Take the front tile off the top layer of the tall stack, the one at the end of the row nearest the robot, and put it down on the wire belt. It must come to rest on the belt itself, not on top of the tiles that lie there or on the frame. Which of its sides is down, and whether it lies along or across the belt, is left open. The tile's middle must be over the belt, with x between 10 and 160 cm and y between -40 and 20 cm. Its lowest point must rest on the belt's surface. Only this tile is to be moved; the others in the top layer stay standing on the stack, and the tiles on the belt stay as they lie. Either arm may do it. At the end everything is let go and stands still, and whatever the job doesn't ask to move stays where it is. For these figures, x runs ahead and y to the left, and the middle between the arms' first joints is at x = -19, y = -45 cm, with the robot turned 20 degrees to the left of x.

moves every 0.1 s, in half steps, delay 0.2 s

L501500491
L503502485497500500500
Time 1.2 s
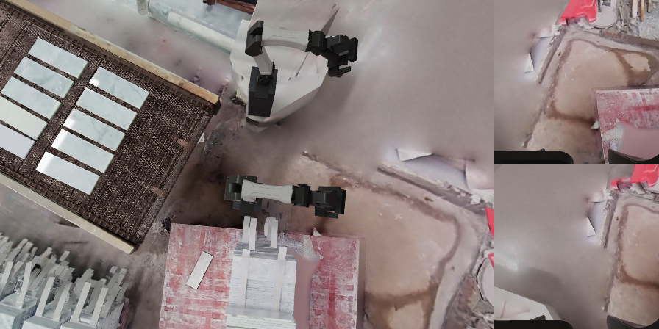C581 R609839412573568492489500401073 L590839259573567489486500401074

L508504464493500503500
L512506448490498503500
L517510419485498507495
L519516403481496509495
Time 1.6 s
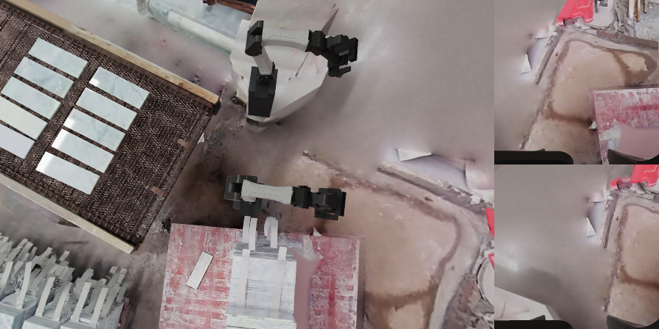C581 R609839412573568492489500401073 L590839255573567487484498401074

L515522378479494512489
L509524362476492513492
L498524350475492514485
L492524348474490513492
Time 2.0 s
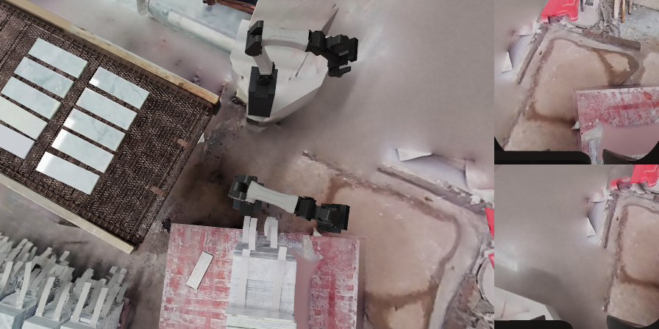C581 R609839412573568492489500401073 L591840237570568478480490403059

L481524350475486514484
L472522348475486514495
L462522349478486514486
L454522353478486514500
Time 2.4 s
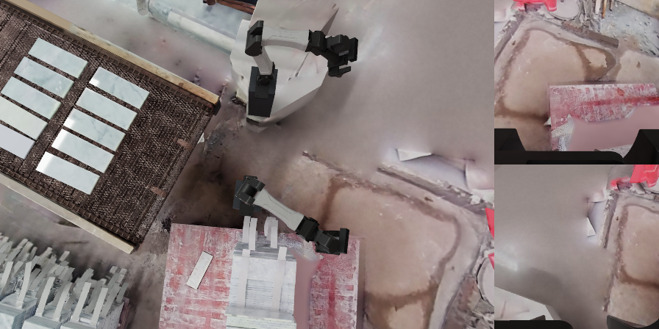C581 R609839412573568492489500401073 L588842214565569469478478405042

L445524359480486515491
L437526363480486515500
L427528368480486515500
L420528371480486515500
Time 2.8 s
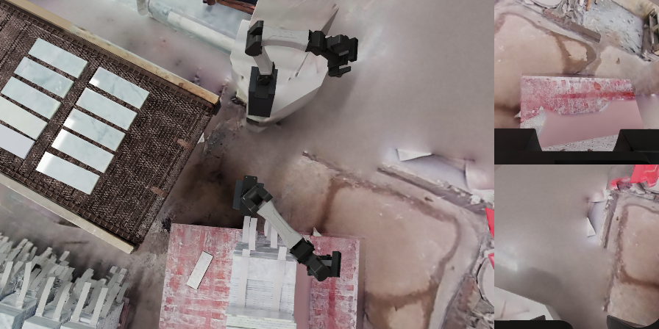C581 R609839412573568492489500401073 L576844185560569460479465408023

L410530378482486515500
L407530381482486515500
L399534390482488515500
L394540397484488516500
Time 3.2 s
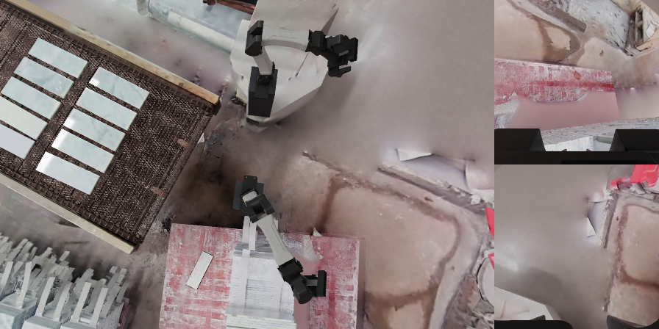C581 R609839412573568492489500401073 L560847163555569453482455412022

L390546406484488516500
L388550412485488514500
L398552426486488512500
L410550437488488511500
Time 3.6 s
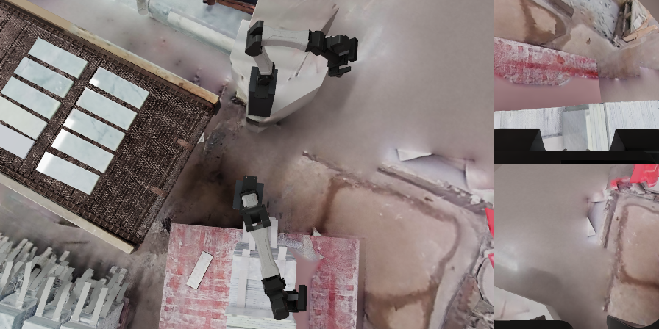C581 R609839412573568492489500401073 L539851147550568447485447417022

L434544451490488510500
L449538462491488509500
L472530473494488505500
L482526480496490502500
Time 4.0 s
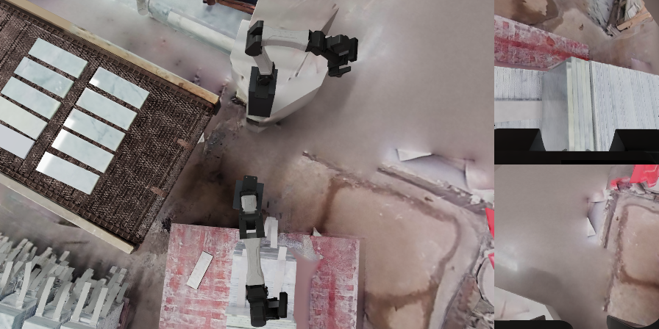C581 R609839412573568492489500401073 L521857137545568443487441420022

L495524487499492502500
L502524490500492500500
L505524493503494500500
L503524495503494500500
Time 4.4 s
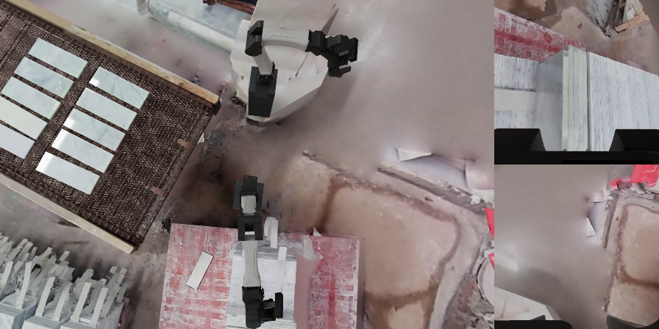C581 R609839412573568492489500401073 L518857135546567442491438422022

L503526495504496498500
L502526497
L501524498
L502516501
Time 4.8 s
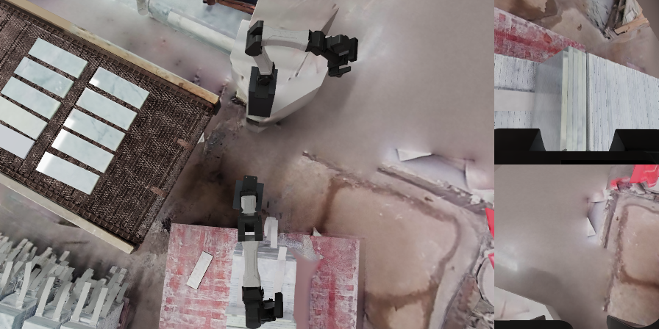C581 R609839412573568492489500401073 L518858134547567442492438422022

L502504501
hold
hold
L498504503
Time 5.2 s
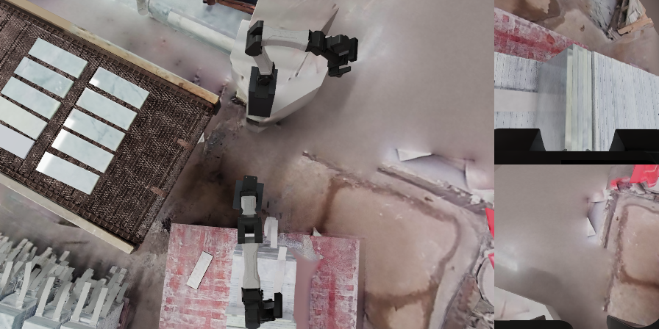C581 R609839412573568492489500401073 L518860134548567444492439421022

L497506505
L493512510
L489518516502502501500
L488524521
L489522522
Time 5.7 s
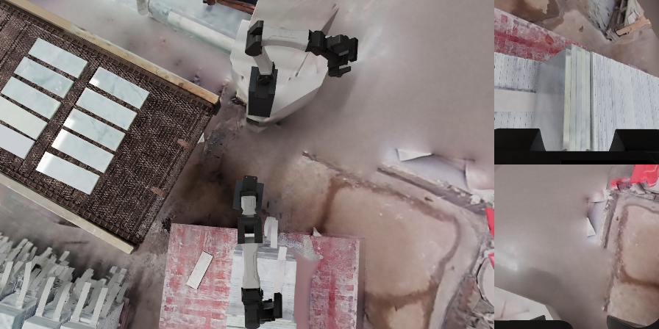C581 R609839412573568492489500401073 L518860134548566443493438422022

L489530522506504502500
L489536522508506503500
L489540522508506503500
L489544522509506504500
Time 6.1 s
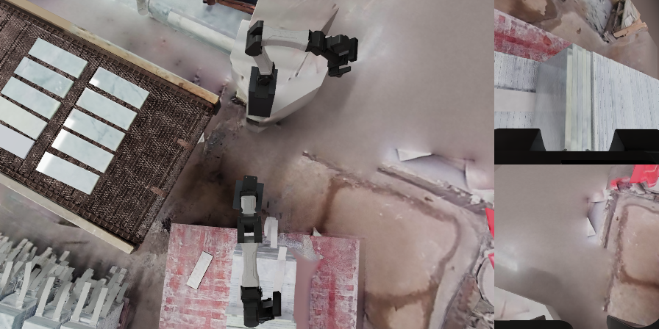C581 R609839412573568492489500401073 L518861134549564441493436423022

L491548520512506504500
L489552519512506504500
L489554522515506503500
L489556522515506503500
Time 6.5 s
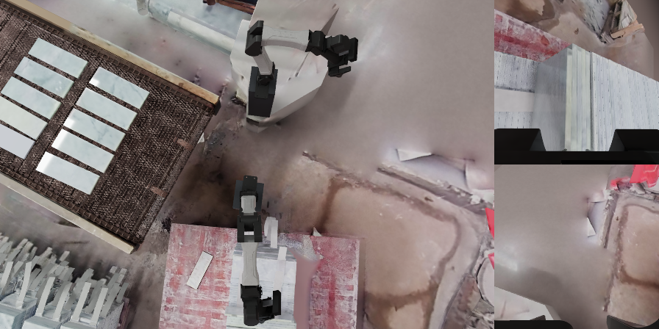C581 R609839412573568492489500401073 L518861134549563440493434425022

L489556526515506503500
L491556530515506503500
L491556538515506503500
L492556543517506504500
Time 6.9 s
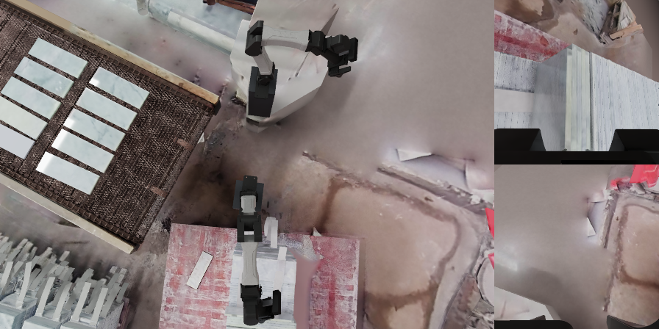C581 R609839412573568492489500401073 L518861134550562439492434426022

L493556549519506504500
L493554556522506503500
L493548556522508503500
L493524549517508504500
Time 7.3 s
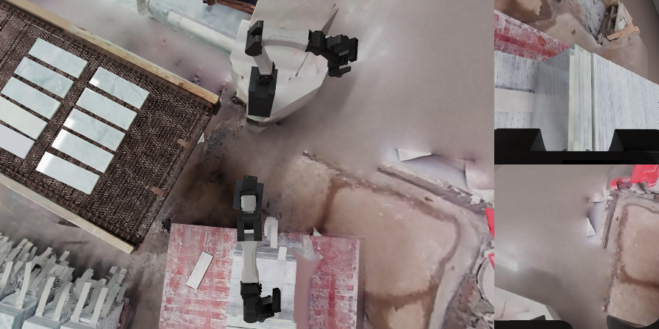C581 R609839412573568492489500401073 L518863136550562439493433426022

L491512540514508505500
L489508536515508503500
L490506535513508502500
L490500535513508502500
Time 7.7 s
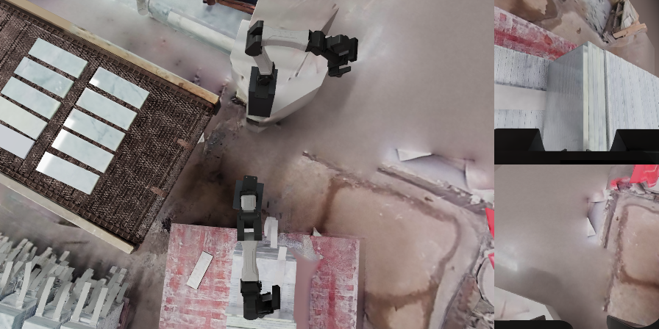C581 R609839412573568492489500401073 L518865138549563440493435425023

L490498532513508502500
L491494530512508504500
L490494528510506502500
L492494526510506502500
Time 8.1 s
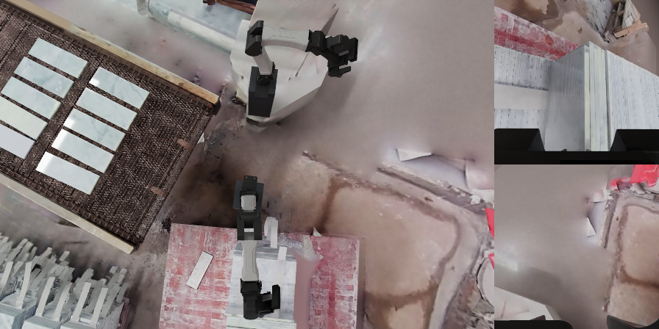C581 R609839412573568492489500401073 L518865139549564441493435424023

L492494526510506502500
L493494524510506502500
L491494523510506502500
L491496523508506503500
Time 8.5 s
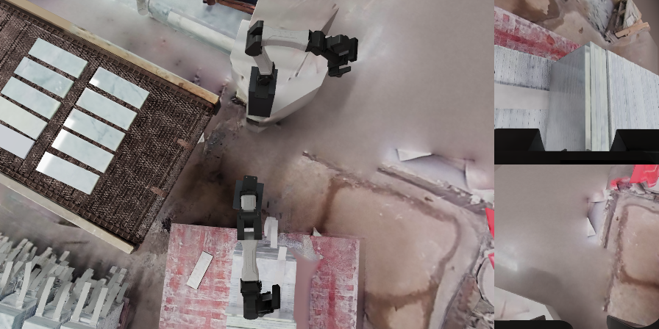C581 R609839412573568492489500401073 L518865139549565441493436423023

L492494519506506502500
L496488509
L498490503
hold
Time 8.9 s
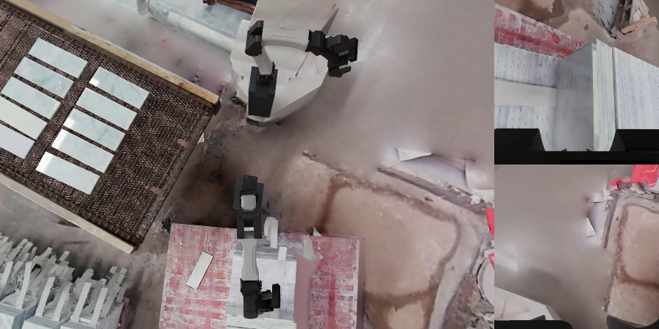C581 R609839412573568492489500401073 L517865142547568444492439421023

L500504500
L503508500
L503506500
L501506498
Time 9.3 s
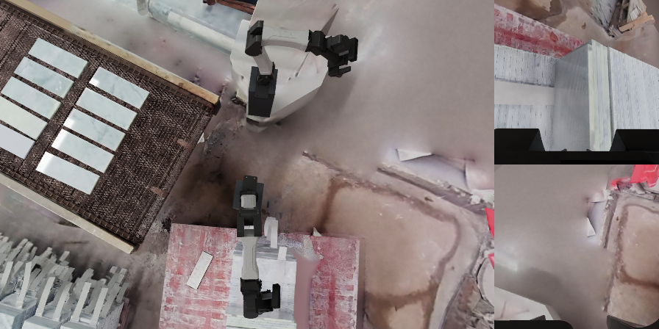C581 R609839412573568492489500401073 L516863142546567443491439421023

L502502497
L502502497
L502502497
hold
hold
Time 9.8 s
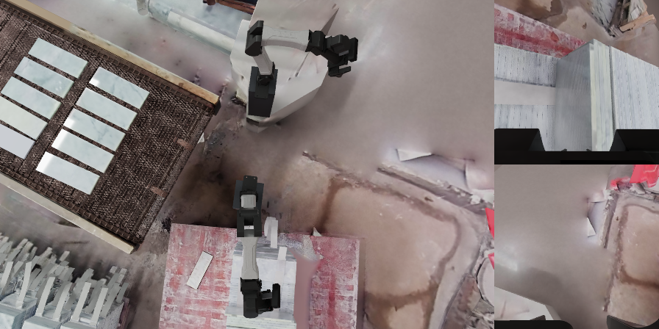C581 R609839412573568492489500401073 L516864143546568443491439421023

hold
hold
hold
hold
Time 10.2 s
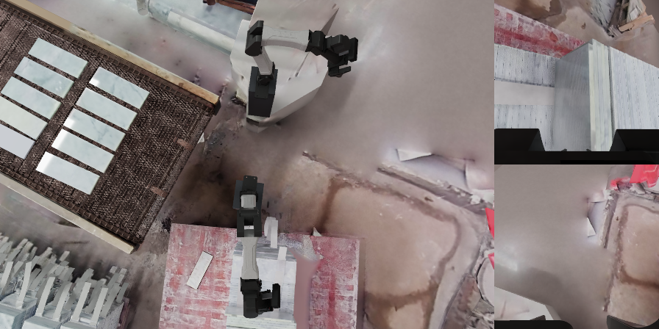C581 R609839412573568492489500401073 L516864142546567442491439422023

L501502496
L500500490
L500498483
L498498474
L497498469
L496502471
L497508480
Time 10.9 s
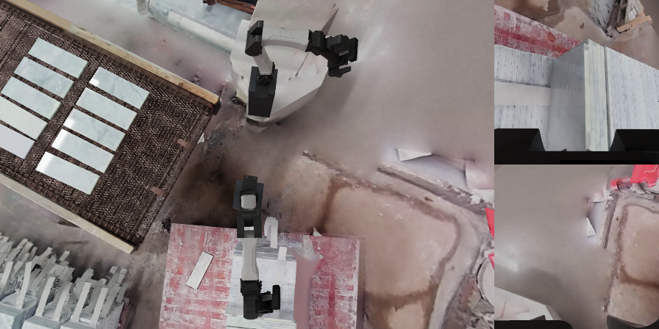C581 R609839412573568492489500401073 L516863140546566441491438422023

L495512489507500500500
L496518495507500500500
L495520497507500500500
L495522497
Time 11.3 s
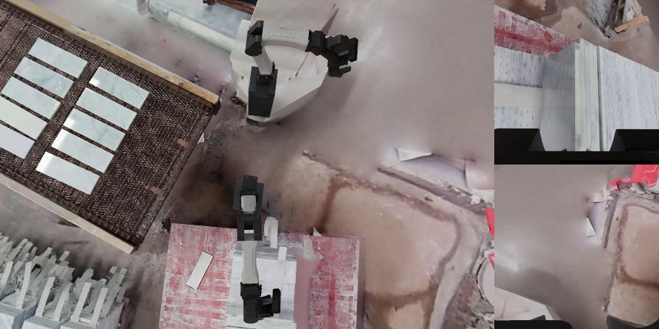C581 R609839412573568492489500401073 L516863137546566441491437423023

L495524497
L495524497
L495526497
L495528497
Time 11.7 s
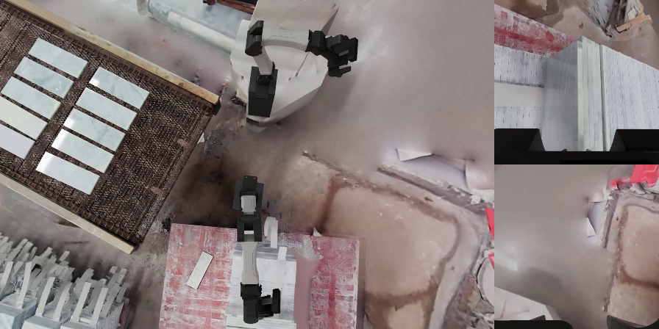C581 R609839412573568492489500401073 L516864137546567442491438422023

L495530497
L496530499
L496528499
L496524499
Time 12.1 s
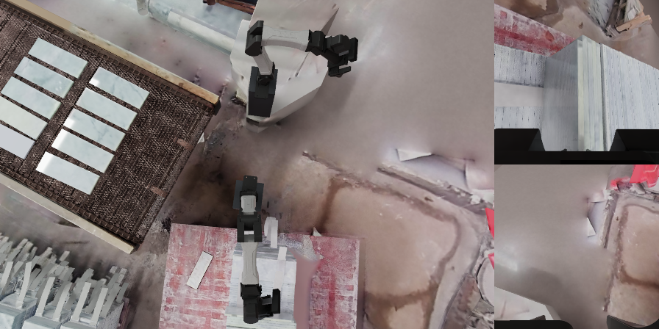C581 R609839412573568492489500401073 L516865136546566441491438422023

L496522499
L496522499
L496522499
L496522499
L498520499
L500520500
L500512500
L500504500
L500500500
L500494503
L499494504
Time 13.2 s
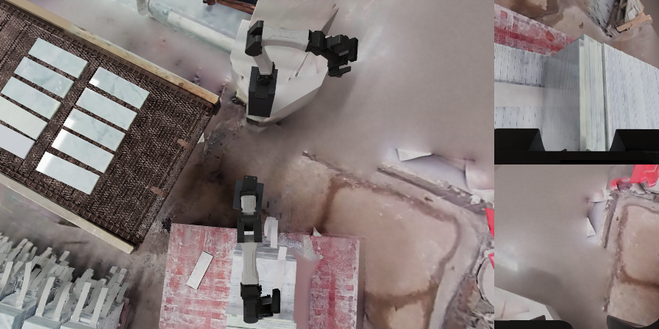C581 R609839412573568492489500401073 L516865136547567442491438422023

L500494507
L500496507
L501496508
L501502508
L500506507
L499510509
L499512509
L500516510
L499518512
L498518510
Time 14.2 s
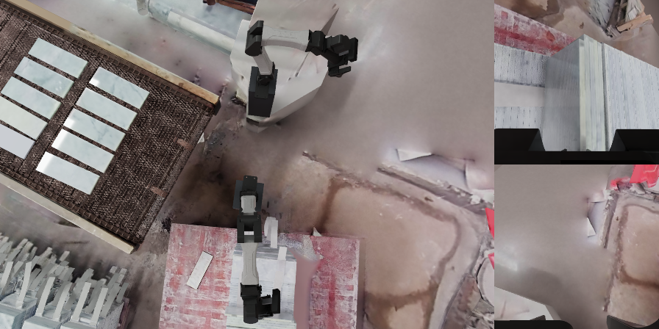C581 R609839412573568492489500401073 L516865136547567442491438422023

L498518510
L498518510
L498518510
L498518510
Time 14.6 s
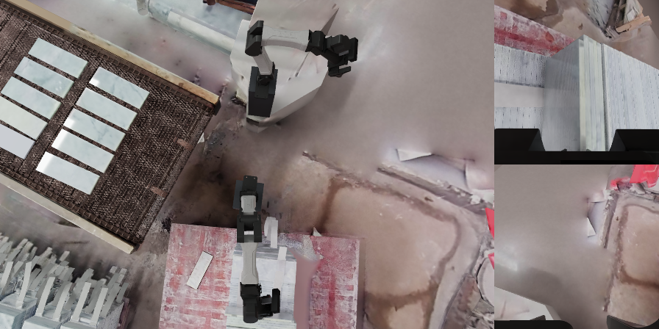C581 R609839412573568492489500401073 L516865136547566441491437422023

L498518510
L498518510
L498518510
L498518513
L497518515
L497516518
L498516520
L499516526506500502500
L498516528506500502500
L499514529509500501500
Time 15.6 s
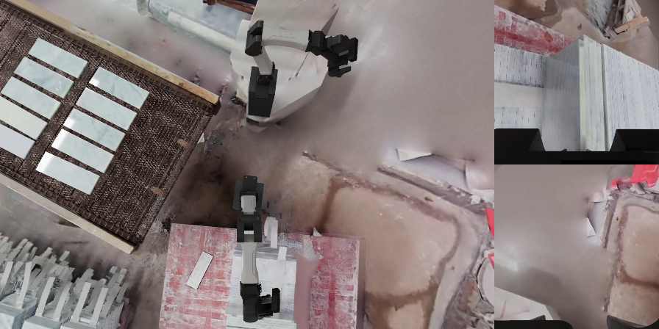C581 R609839412573568492489500401073 L516865137547565440491436423023

L498514530510502502500
L500514532512502501500
L498514530512502501500
L498514530513502502500
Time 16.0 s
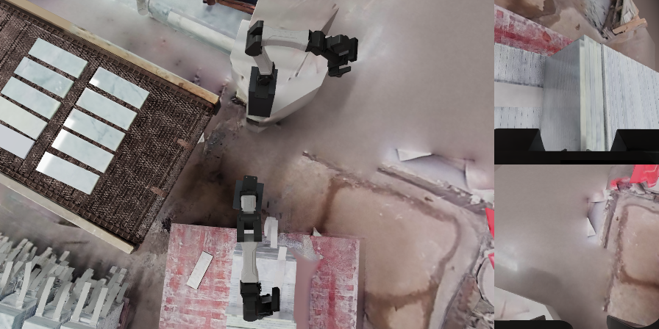C581 R609839412573568492489500401073 L516865137547564439491435425023

L498514530513502502500
L498514530513502502500
L498514530513502502500
L500512527512502501500
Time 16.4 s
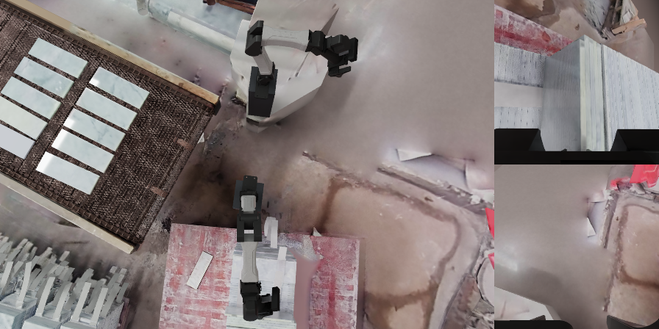C581 R609839412573568492489500401073 L516865137547564439491435425023

L501508520510502500500
L501494506
L501470484490500500500
L500450458476498500500
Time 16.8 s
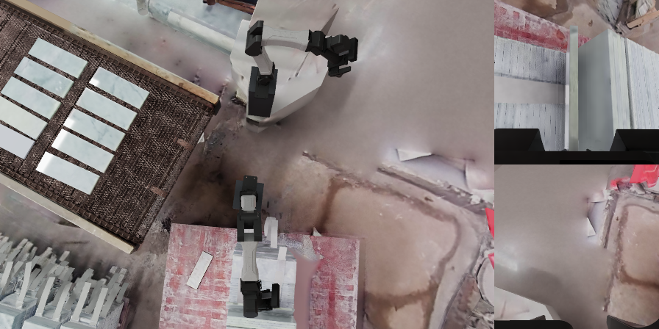C581 R609839412573568492489500401073 L516872144546572448491445417023

L499446453473498500500
L499446456474500499500
L499448456474500499500
L499450456474500499500
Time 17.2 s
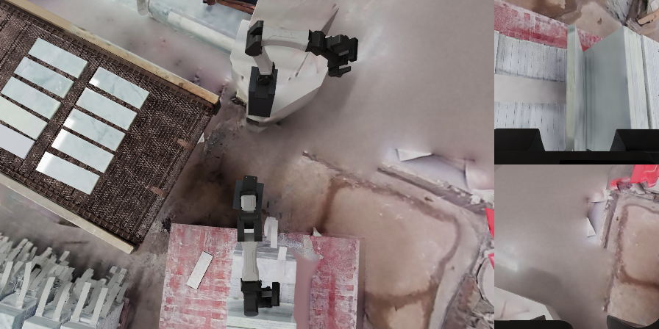C581 R609839412573568492489500401073 L516874146546574451491449415023

L500454461478500499500
L501466474483498500500
L501476484488498499500
L499488494494498501500
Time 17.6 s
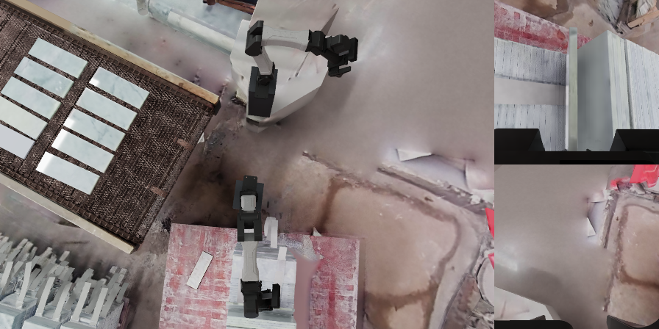C581 R609839412573568492489500401073 L516870142546570445491442419023

L502502504
L502518514507498500500
L501530520513498499500
L501536523516500499500
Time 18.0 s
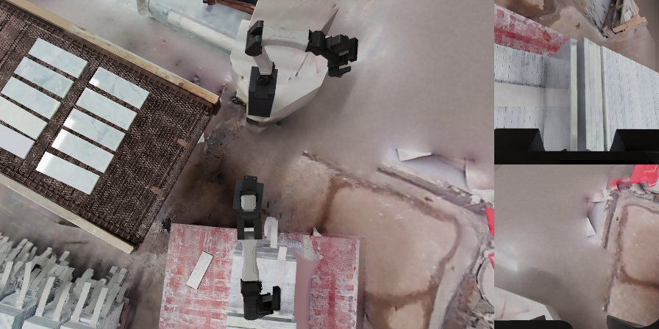C581 R609839412573568492489500401073 L516863138546564439491435425023

L501536523516500499500
L504534522516500499500
L501534520514500500500
L502530518513500499500
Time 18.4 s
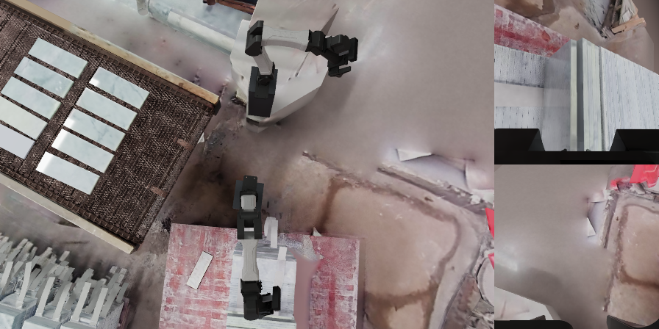C581 R609839412573568492489500401073 L516863138546564439491435425023

L501526513508500499500
L499522509506500499500
L501516506
L502510501
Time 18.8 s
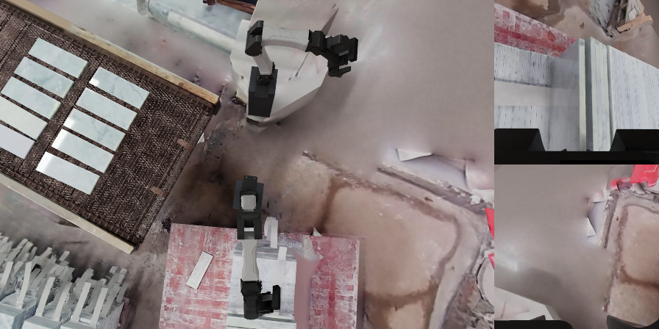C581 R609839412573568492489500401073 L517865140546567442491438422023

L501504498
L499500492
L499498492
L499498492
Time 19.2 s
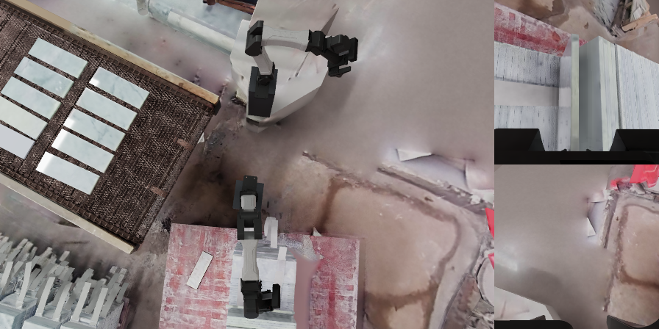C581 R609839412573568492489500401073 L517867142547568444491440420023

L499500492
L499504492
L500510493
L502514494
L502518494
L501518496
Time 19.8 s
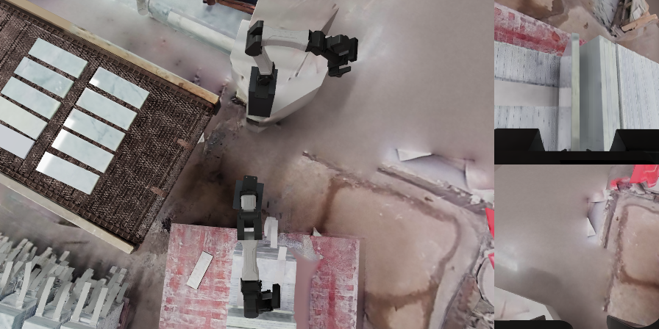C581 R609839412573568492489500401073 L517868142547568443491440421023

L499512494
L500508493
L501504488493500503500
L501498484492500501500
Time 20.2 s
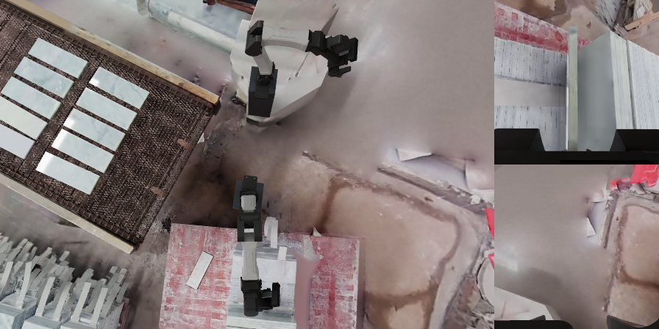C581 R609839412573568492489500401073 L517873143547569445491442419023

L503496482490500503500
L503496485490500503500
L503496485490500503500
L503494485490500503500
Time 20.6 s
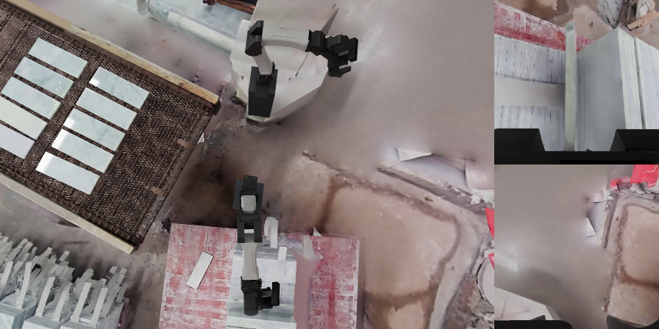C581 R609839412573568492489500401073 L517875144547569446491443419023

L501490484490500503500
L501486481489500502500
L501484481489500502500
L501484481489500502500
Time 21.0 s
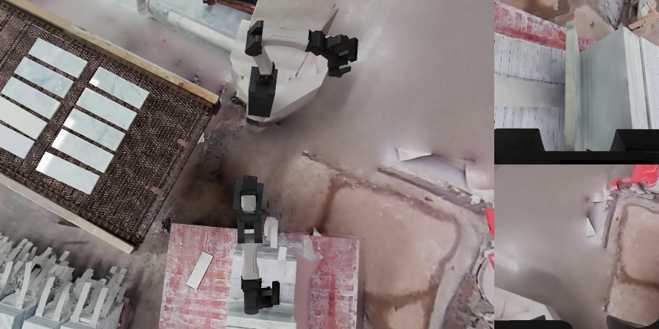C581 R609839412573568492489500401073 L517876144547570446491443418023

L501484481490500503500
L501484481490500503500
L500484483490500503500
L499484484492500501500
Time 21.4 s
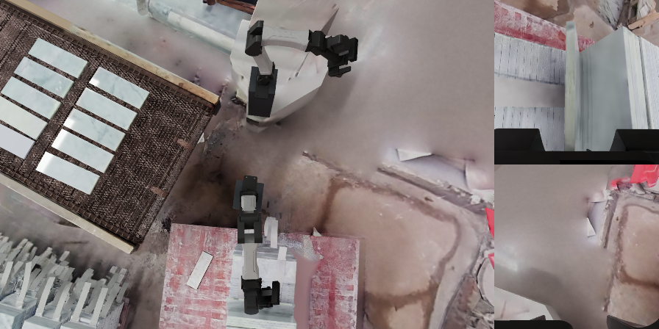C581 R609839412573568492489500401073 L517876144547569446491442419023

L499486487493500503500
L500488490
L500490493
L499492494
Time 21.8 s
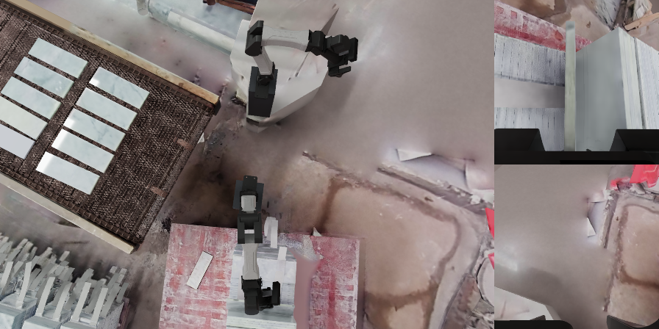C581 R609839412573568492489500401073 L517875142547568444491440420023

L499492494
L499492494
L501492496
L501492496
L500492497
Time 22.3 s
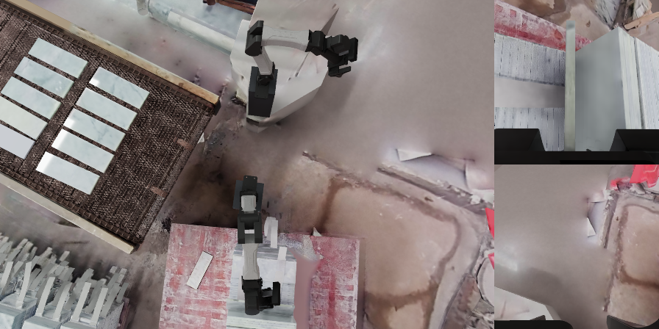C581 R609839412573568492489500401073 L517875142546568444491440420023

L500492497
L500496500497500500478
L500498503497500500478
L500494500494500498490
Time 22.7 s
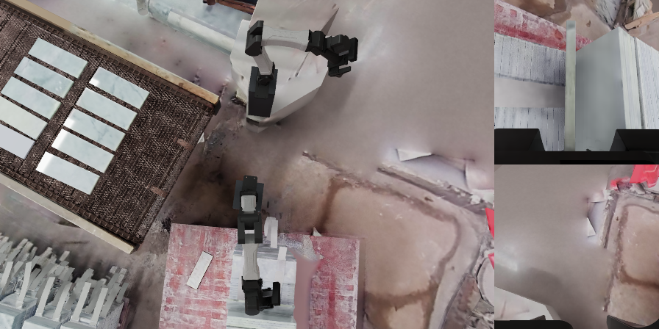C581 R609839412573568492489500401073 L518876143546569444491441420017

L499492494493500500492
L500486497493500500492
L500480500493500500492
L500462507493500500492
L501444513493500500492
L508424530493500500492
L514404546493500500492
L517400556492500497492
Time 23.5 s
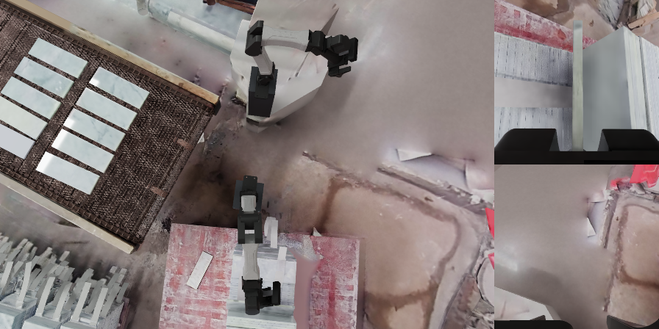C581 R609839412573568492489500401073 L518876143546570445492442419009

L519400550489500495492
L515408538485500494492
L512418525483500493492
L508426523485500494492
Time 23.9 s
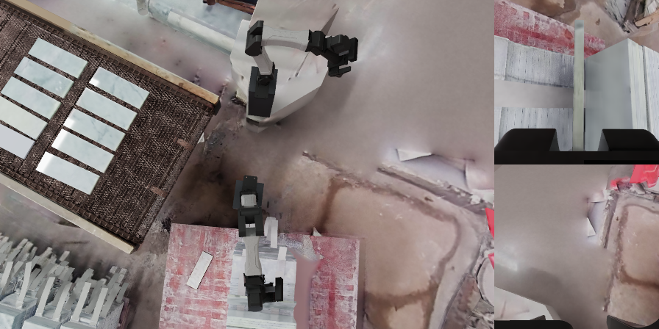C581 R609839412573568492489500401073 L519871150545573448493445417009

L508432520485502494492
L511430520483500493492
L512426521482500495492
L513424519480500493492
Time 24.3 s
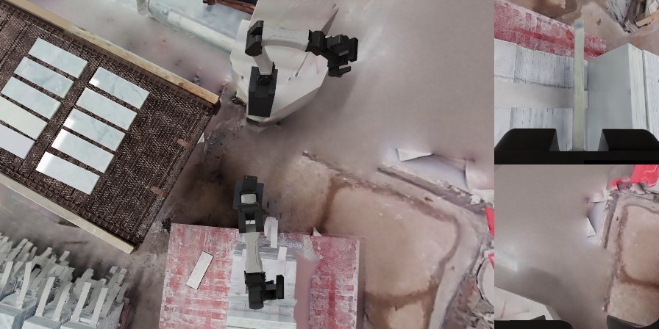C581 R609839412573568492489500401073 L520870153544574449493446416009

L511424512480500493492
L510428507481500492492
L506432502481500492492
L506434502481500492492
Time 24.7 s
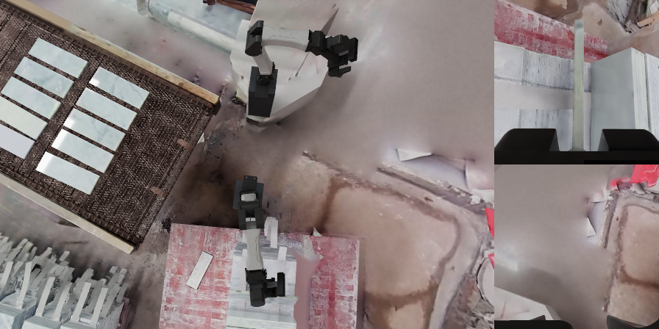C581 R609839412573568492489500401073 L521869156544574449493446416009

L506432502481500492492
L506432502481500492492
L506436499480500493492
L507444497482498495492
L506460495486498495492
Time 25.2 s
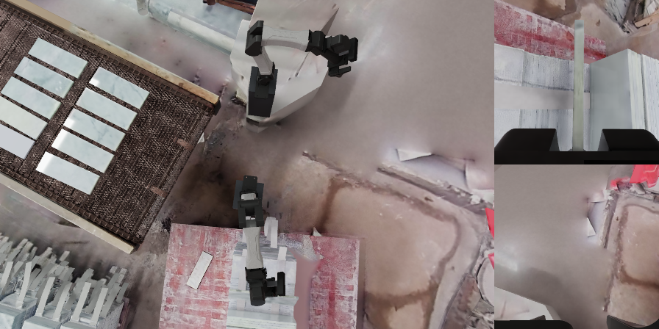C581 R609839412573568492489500401073 L521867156544573447492445417009

L507478490491498496492
L504492491
L502500494
L501502496
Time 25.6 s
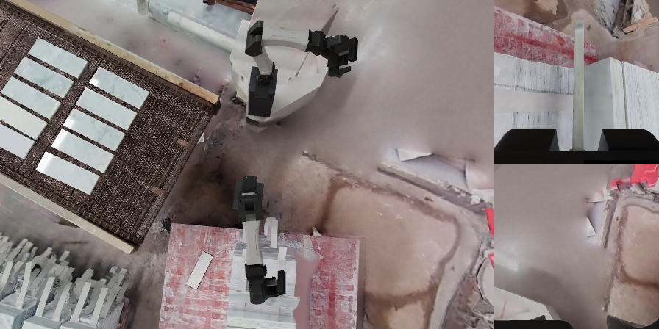C581 R609839412573568492489500401073 L521860156546568443491440421009

L500504497
L500504497
L498504499
L498504499
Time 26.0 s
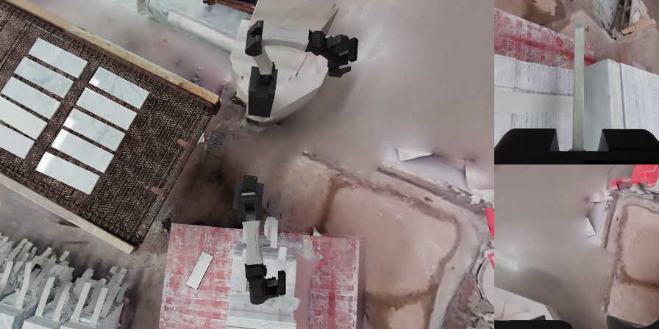C581 R609839412573568492489500401073 L522860156546568443491439421009

L504504508
L510504514502498501492
L519502535503496500492
L533494555504492501492
L550478582504488501492
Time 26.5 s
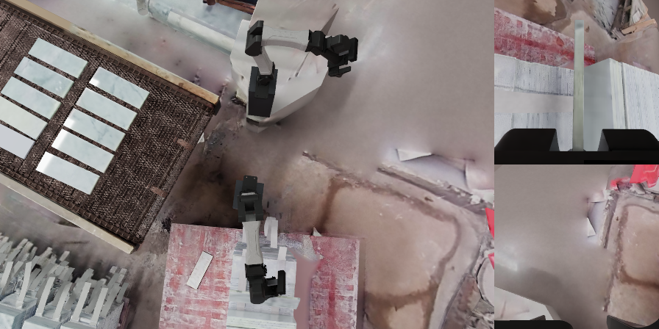C581 R609839412573568492489500401073 L522861156546568443491439421009

L563464598507486500492
L572456624517482500492
L574462645528480502492
L573476661541478504492
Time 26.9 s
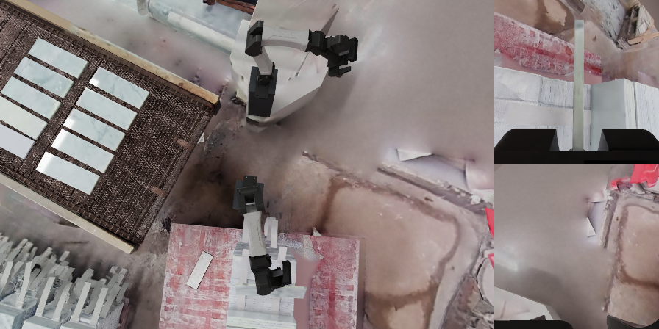C581 R609839412573568492489500401073 L531859167551568448497441420009

L571492674552478510492
L569504680560476512492
L569504680561476514492
L565500680559474517492
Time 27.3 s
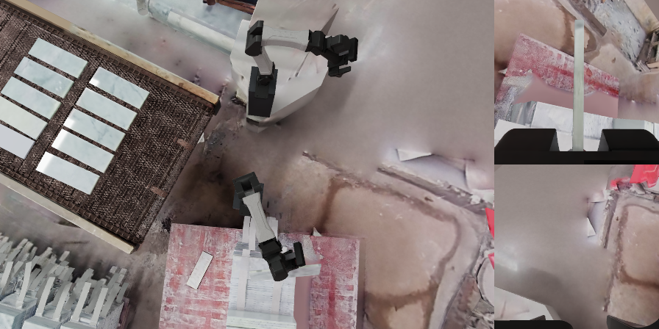C581 R609839412573568492489500401073 L546852189559573465510451413009

L563500681559472520492
L562500683557472523492
L560506683556470525492
L551516685553470530492
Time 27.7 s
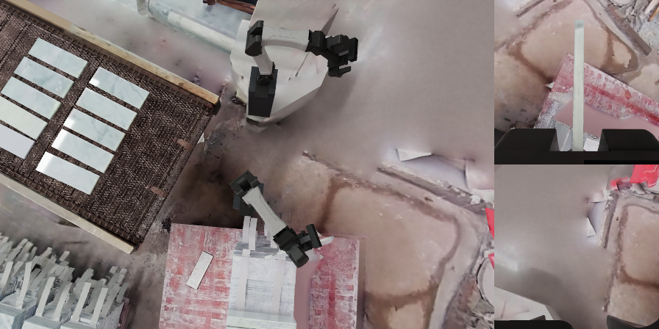C581 R609839412573568492489500401073 L562851214559580493529470409009

L542522688549470534492
L523522690539470535492
L509518692531470532492
L489514690521470529492
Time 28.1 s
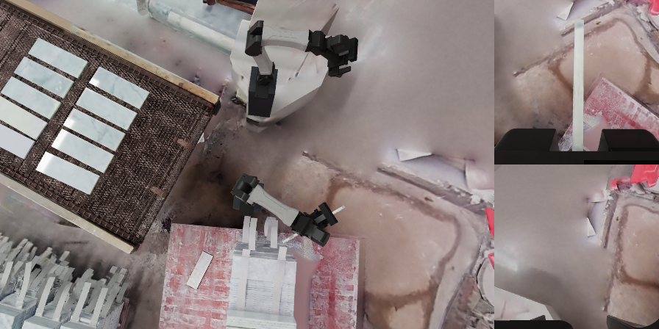C581 R609839412573568492489500401073 L577850240554582519552485416009

L475514685515470528492
L458514675509470526492
L443514665503472524492
L421516655500472524492
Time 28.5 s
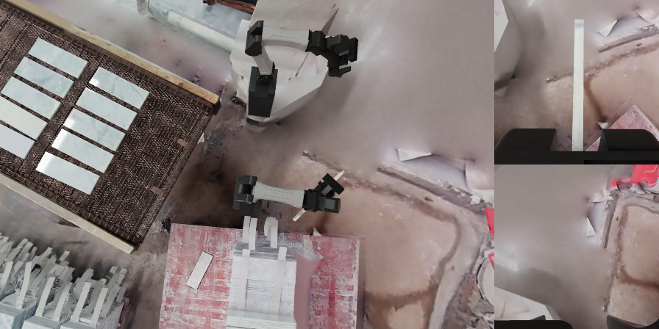C581 R609839412573568492489500401073 L582850272543582538572494431009

L408518648496472524492
L392520637494472523492
L384522627492472521492
L372522613491472520492
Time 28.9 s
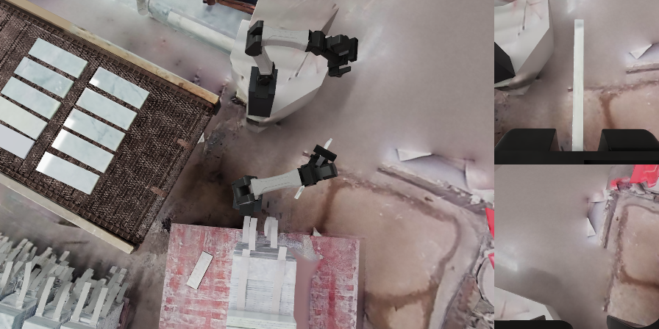C581 R609839412573568492489500401073 L575850302531581549588495452009

L366520601487472518492
L356520587487472515492
L350520575485474514492
L343520556484474513492
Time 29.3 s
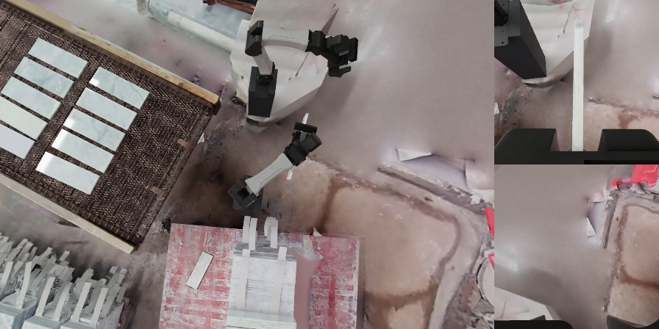C581 R609839412573568492489500401073 L557850327516581556597497477009

L340520544483474510492
L338520526481476509492
L337520513481476506492
L339520500482478505492
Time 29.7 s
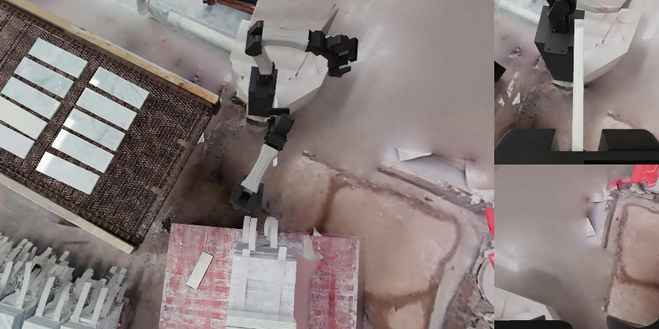C581 R609839412573568492489500401073 L531850343500581558600498502009

L342520492482480502492
L344522489483480500492
L348520491482482497492
L350520498483484496492
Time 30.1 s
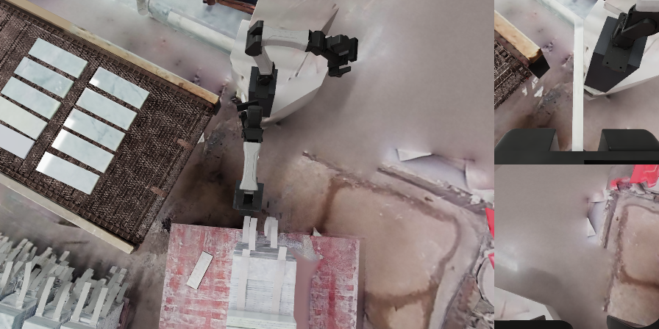C581 R609839412573568492489500401073 L505850349487582556597499524009

L352520509483484493492
L354514520487486494492
L352506526490486493492
L352504526493488493492
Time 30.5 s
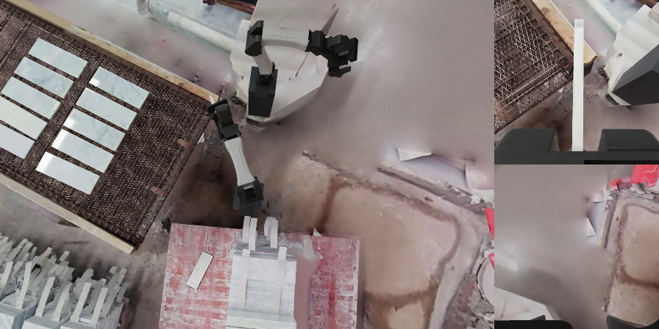C581 R609839412573568492489500401073 L472852349474584548589501546009

L351506525494488491492
L353514522494488491492
L355522518492490490492
L359532516491492489492
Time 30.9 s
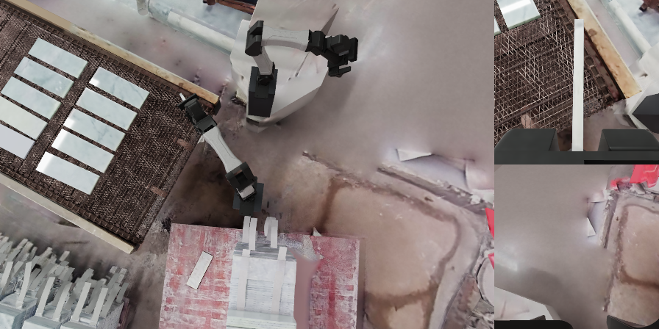C581 R609839412573568492489500401073 L443851354465583544580502560009

L365542515490492486492
L387552508490498483492
L408560502488502482492
L446566494488508479492
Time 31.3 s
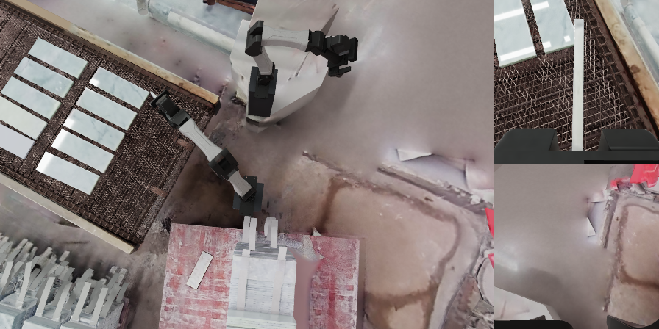C581 R609839412573568492489500401073 L414853360457581541571503570009

L471568492488512479492
L502560490489514478492
L521552491491514479492
L531534490491514481492
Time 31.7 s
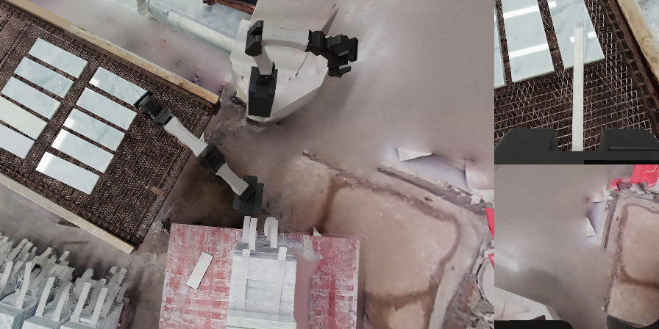C581 R609839412573568492489500401073 L397861361455581538568503573009

L533522491493512483492
L531522490493512483492
L531522490493510483492
L531522490493510483492
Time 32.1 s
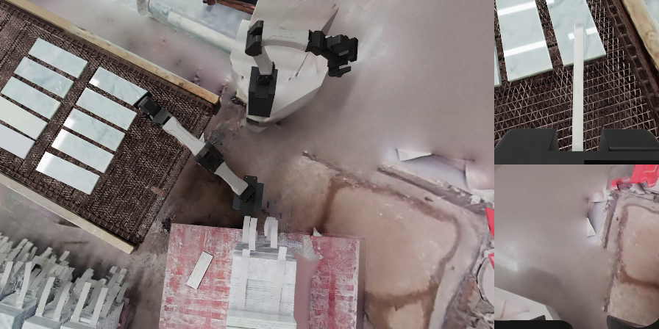C581 R609839412573568492489500401073 L397864361457582538569503572009

L530522489491510484492
L530520489491510484492
L525518488492508487492
L520514489494504488492
L514510490496502492492
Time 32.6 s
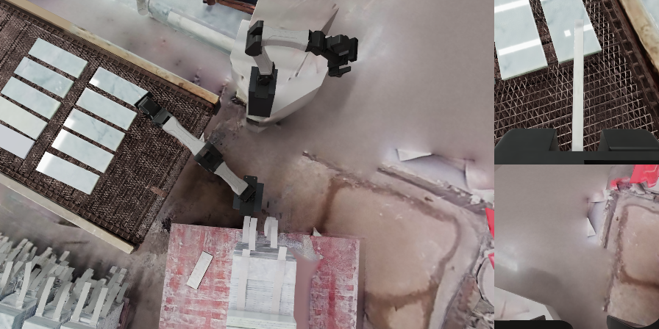C581 R609839412573568492489500401073 L398865361461584539572501569009

L507504493
L503500495
L500500497
hold
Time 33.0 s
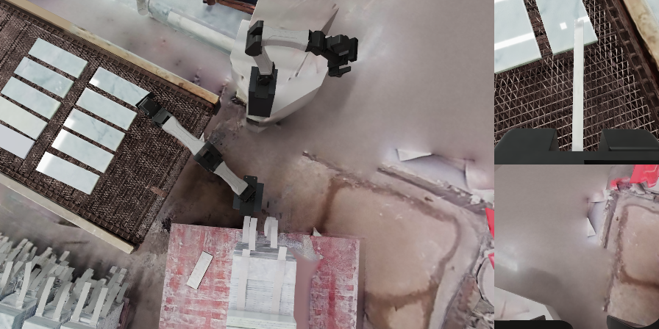C581 R609839412573568492489500401073 L401866360465586538573500568009

hold
L500514497
L500530497
L500538497
L500536497
L496518502
L490504508506498509492
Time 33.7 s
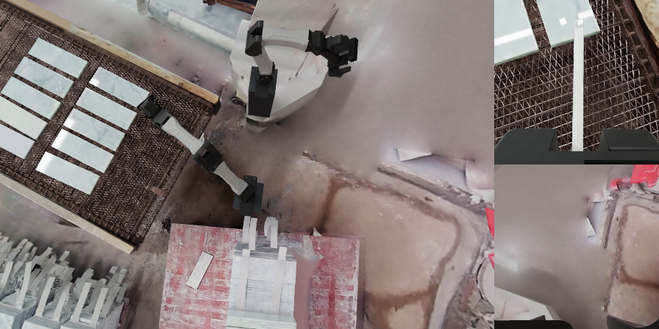C581 R609839412573568492489500401073 L402872359468588536573499568009

L493500507504498508492
L496504502504498505492
L499506502
L500510500
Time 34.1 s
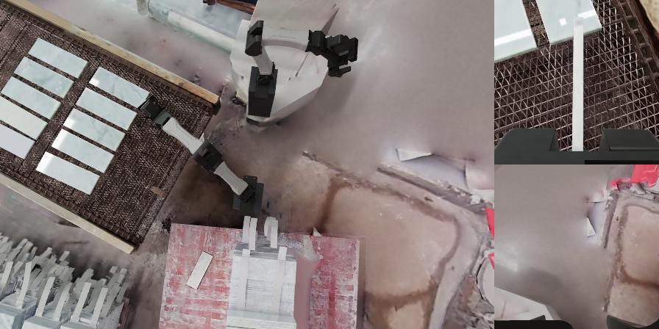C581 R609839412573568492489500401073 L401875360467587537573499568009

L501510498500498503514
L501508498500498503509
L502508497500498503515
L512516489495498497500
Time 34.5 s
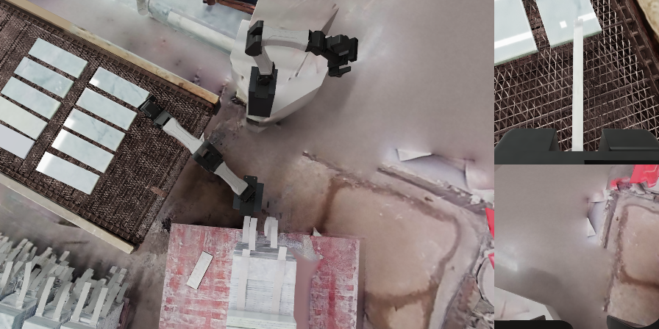C581 R609839412573568492489500401073 L400874361465585538573500568016

L523532482491498489514
L526542477486498485508
L527534475486500485517
L531522473486500485511
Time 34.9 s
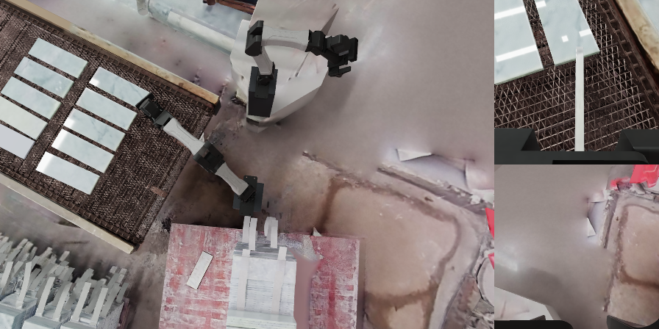C581 R609839412573568492489500401073 L397869363460581543573501568030

L536500466486498485518
L541476463488498486511
L548452453489498488511
L552438446491498489500
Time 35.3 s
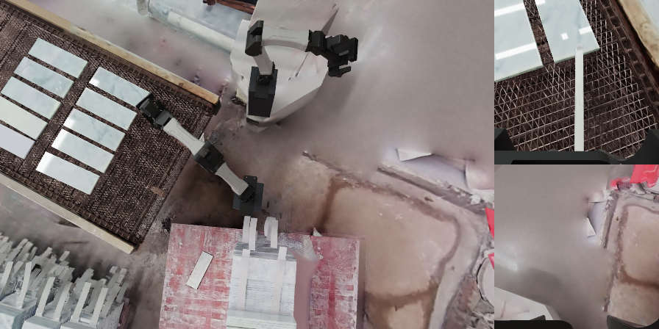C581 R609839412573568492489500401073 L398868362461582542573500568054

L555446443489498488500
L556464441488500486500
L550494450485500482500
L548518456484500481500
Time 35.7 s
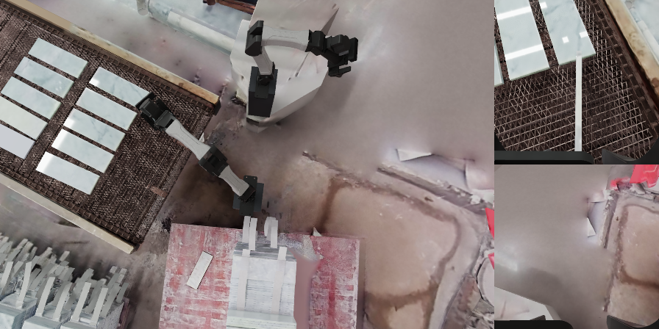C581 R609839412573568492489500401073 L402856358459581543573501569060

L541540463482500480500
L536548469482500480500
L532552471482500480500
L531550473484500481500
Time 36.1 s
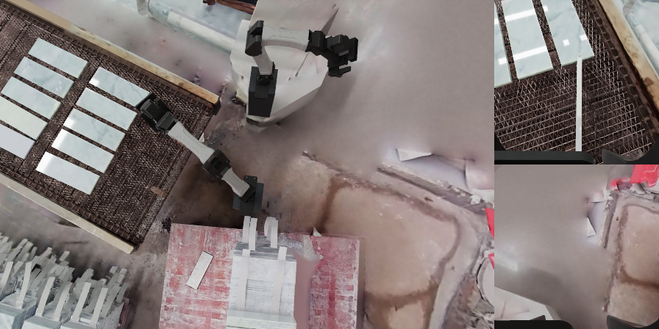C581 R609839412573568492489500401073 L404848355458579544573501569060

L531550473484500481500
L531550473484500481500
L526542477486500485500
L516528484491500489500
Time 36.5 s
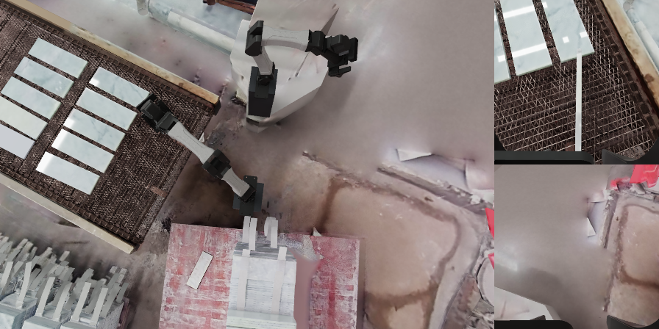C581 R609839412573568492489500401073 L406850354460581542573500569060

L509514491495500494500
L502506497
L497504500
L496502502
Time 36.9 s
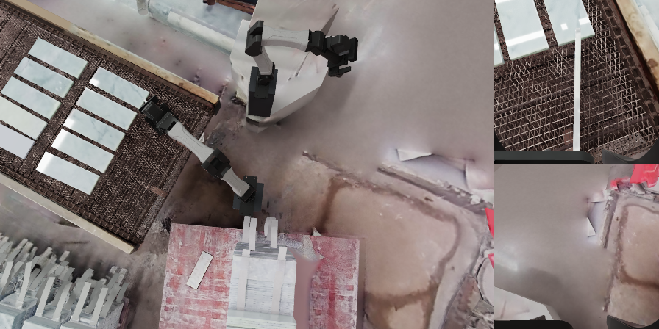C581 R609839412573568492489500401073 L409854351465586538573500569060

L495502504
L495502504
L495502504
L495502504
L496502502
L496502502
L496502502
L496502502
L496502502
L496504502
L497504500
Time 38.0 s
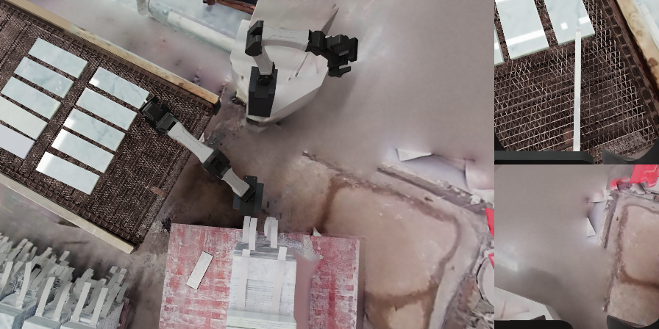C581 R609839412573568492489500401073 L409854351465586538573500569060

hold
hold
hold
hold
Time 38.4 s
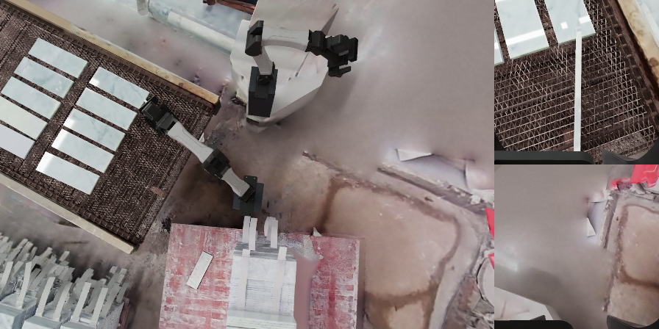C581 R609839412573568492489500401073 L408854351465586537573500569060

hold
hold
hold
hold
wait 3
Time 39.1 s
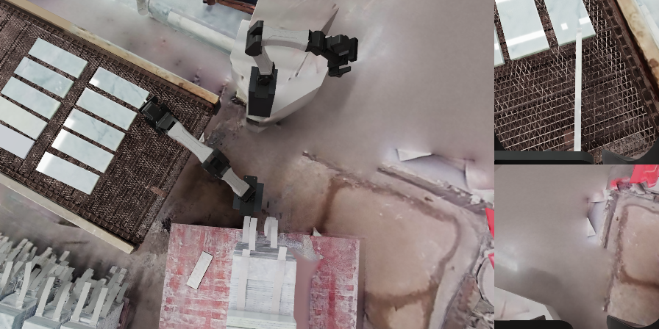C581 R609839412573568492489500401073 L408854351465586538573500569060

hold
hold
hold
hold
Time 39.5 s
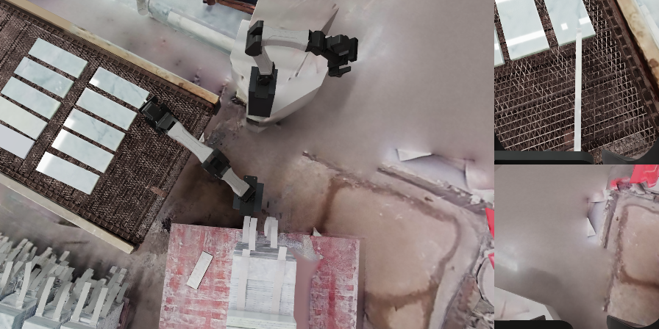C581 R609839412573568492489500401073 L408854351465586538573500569060

done
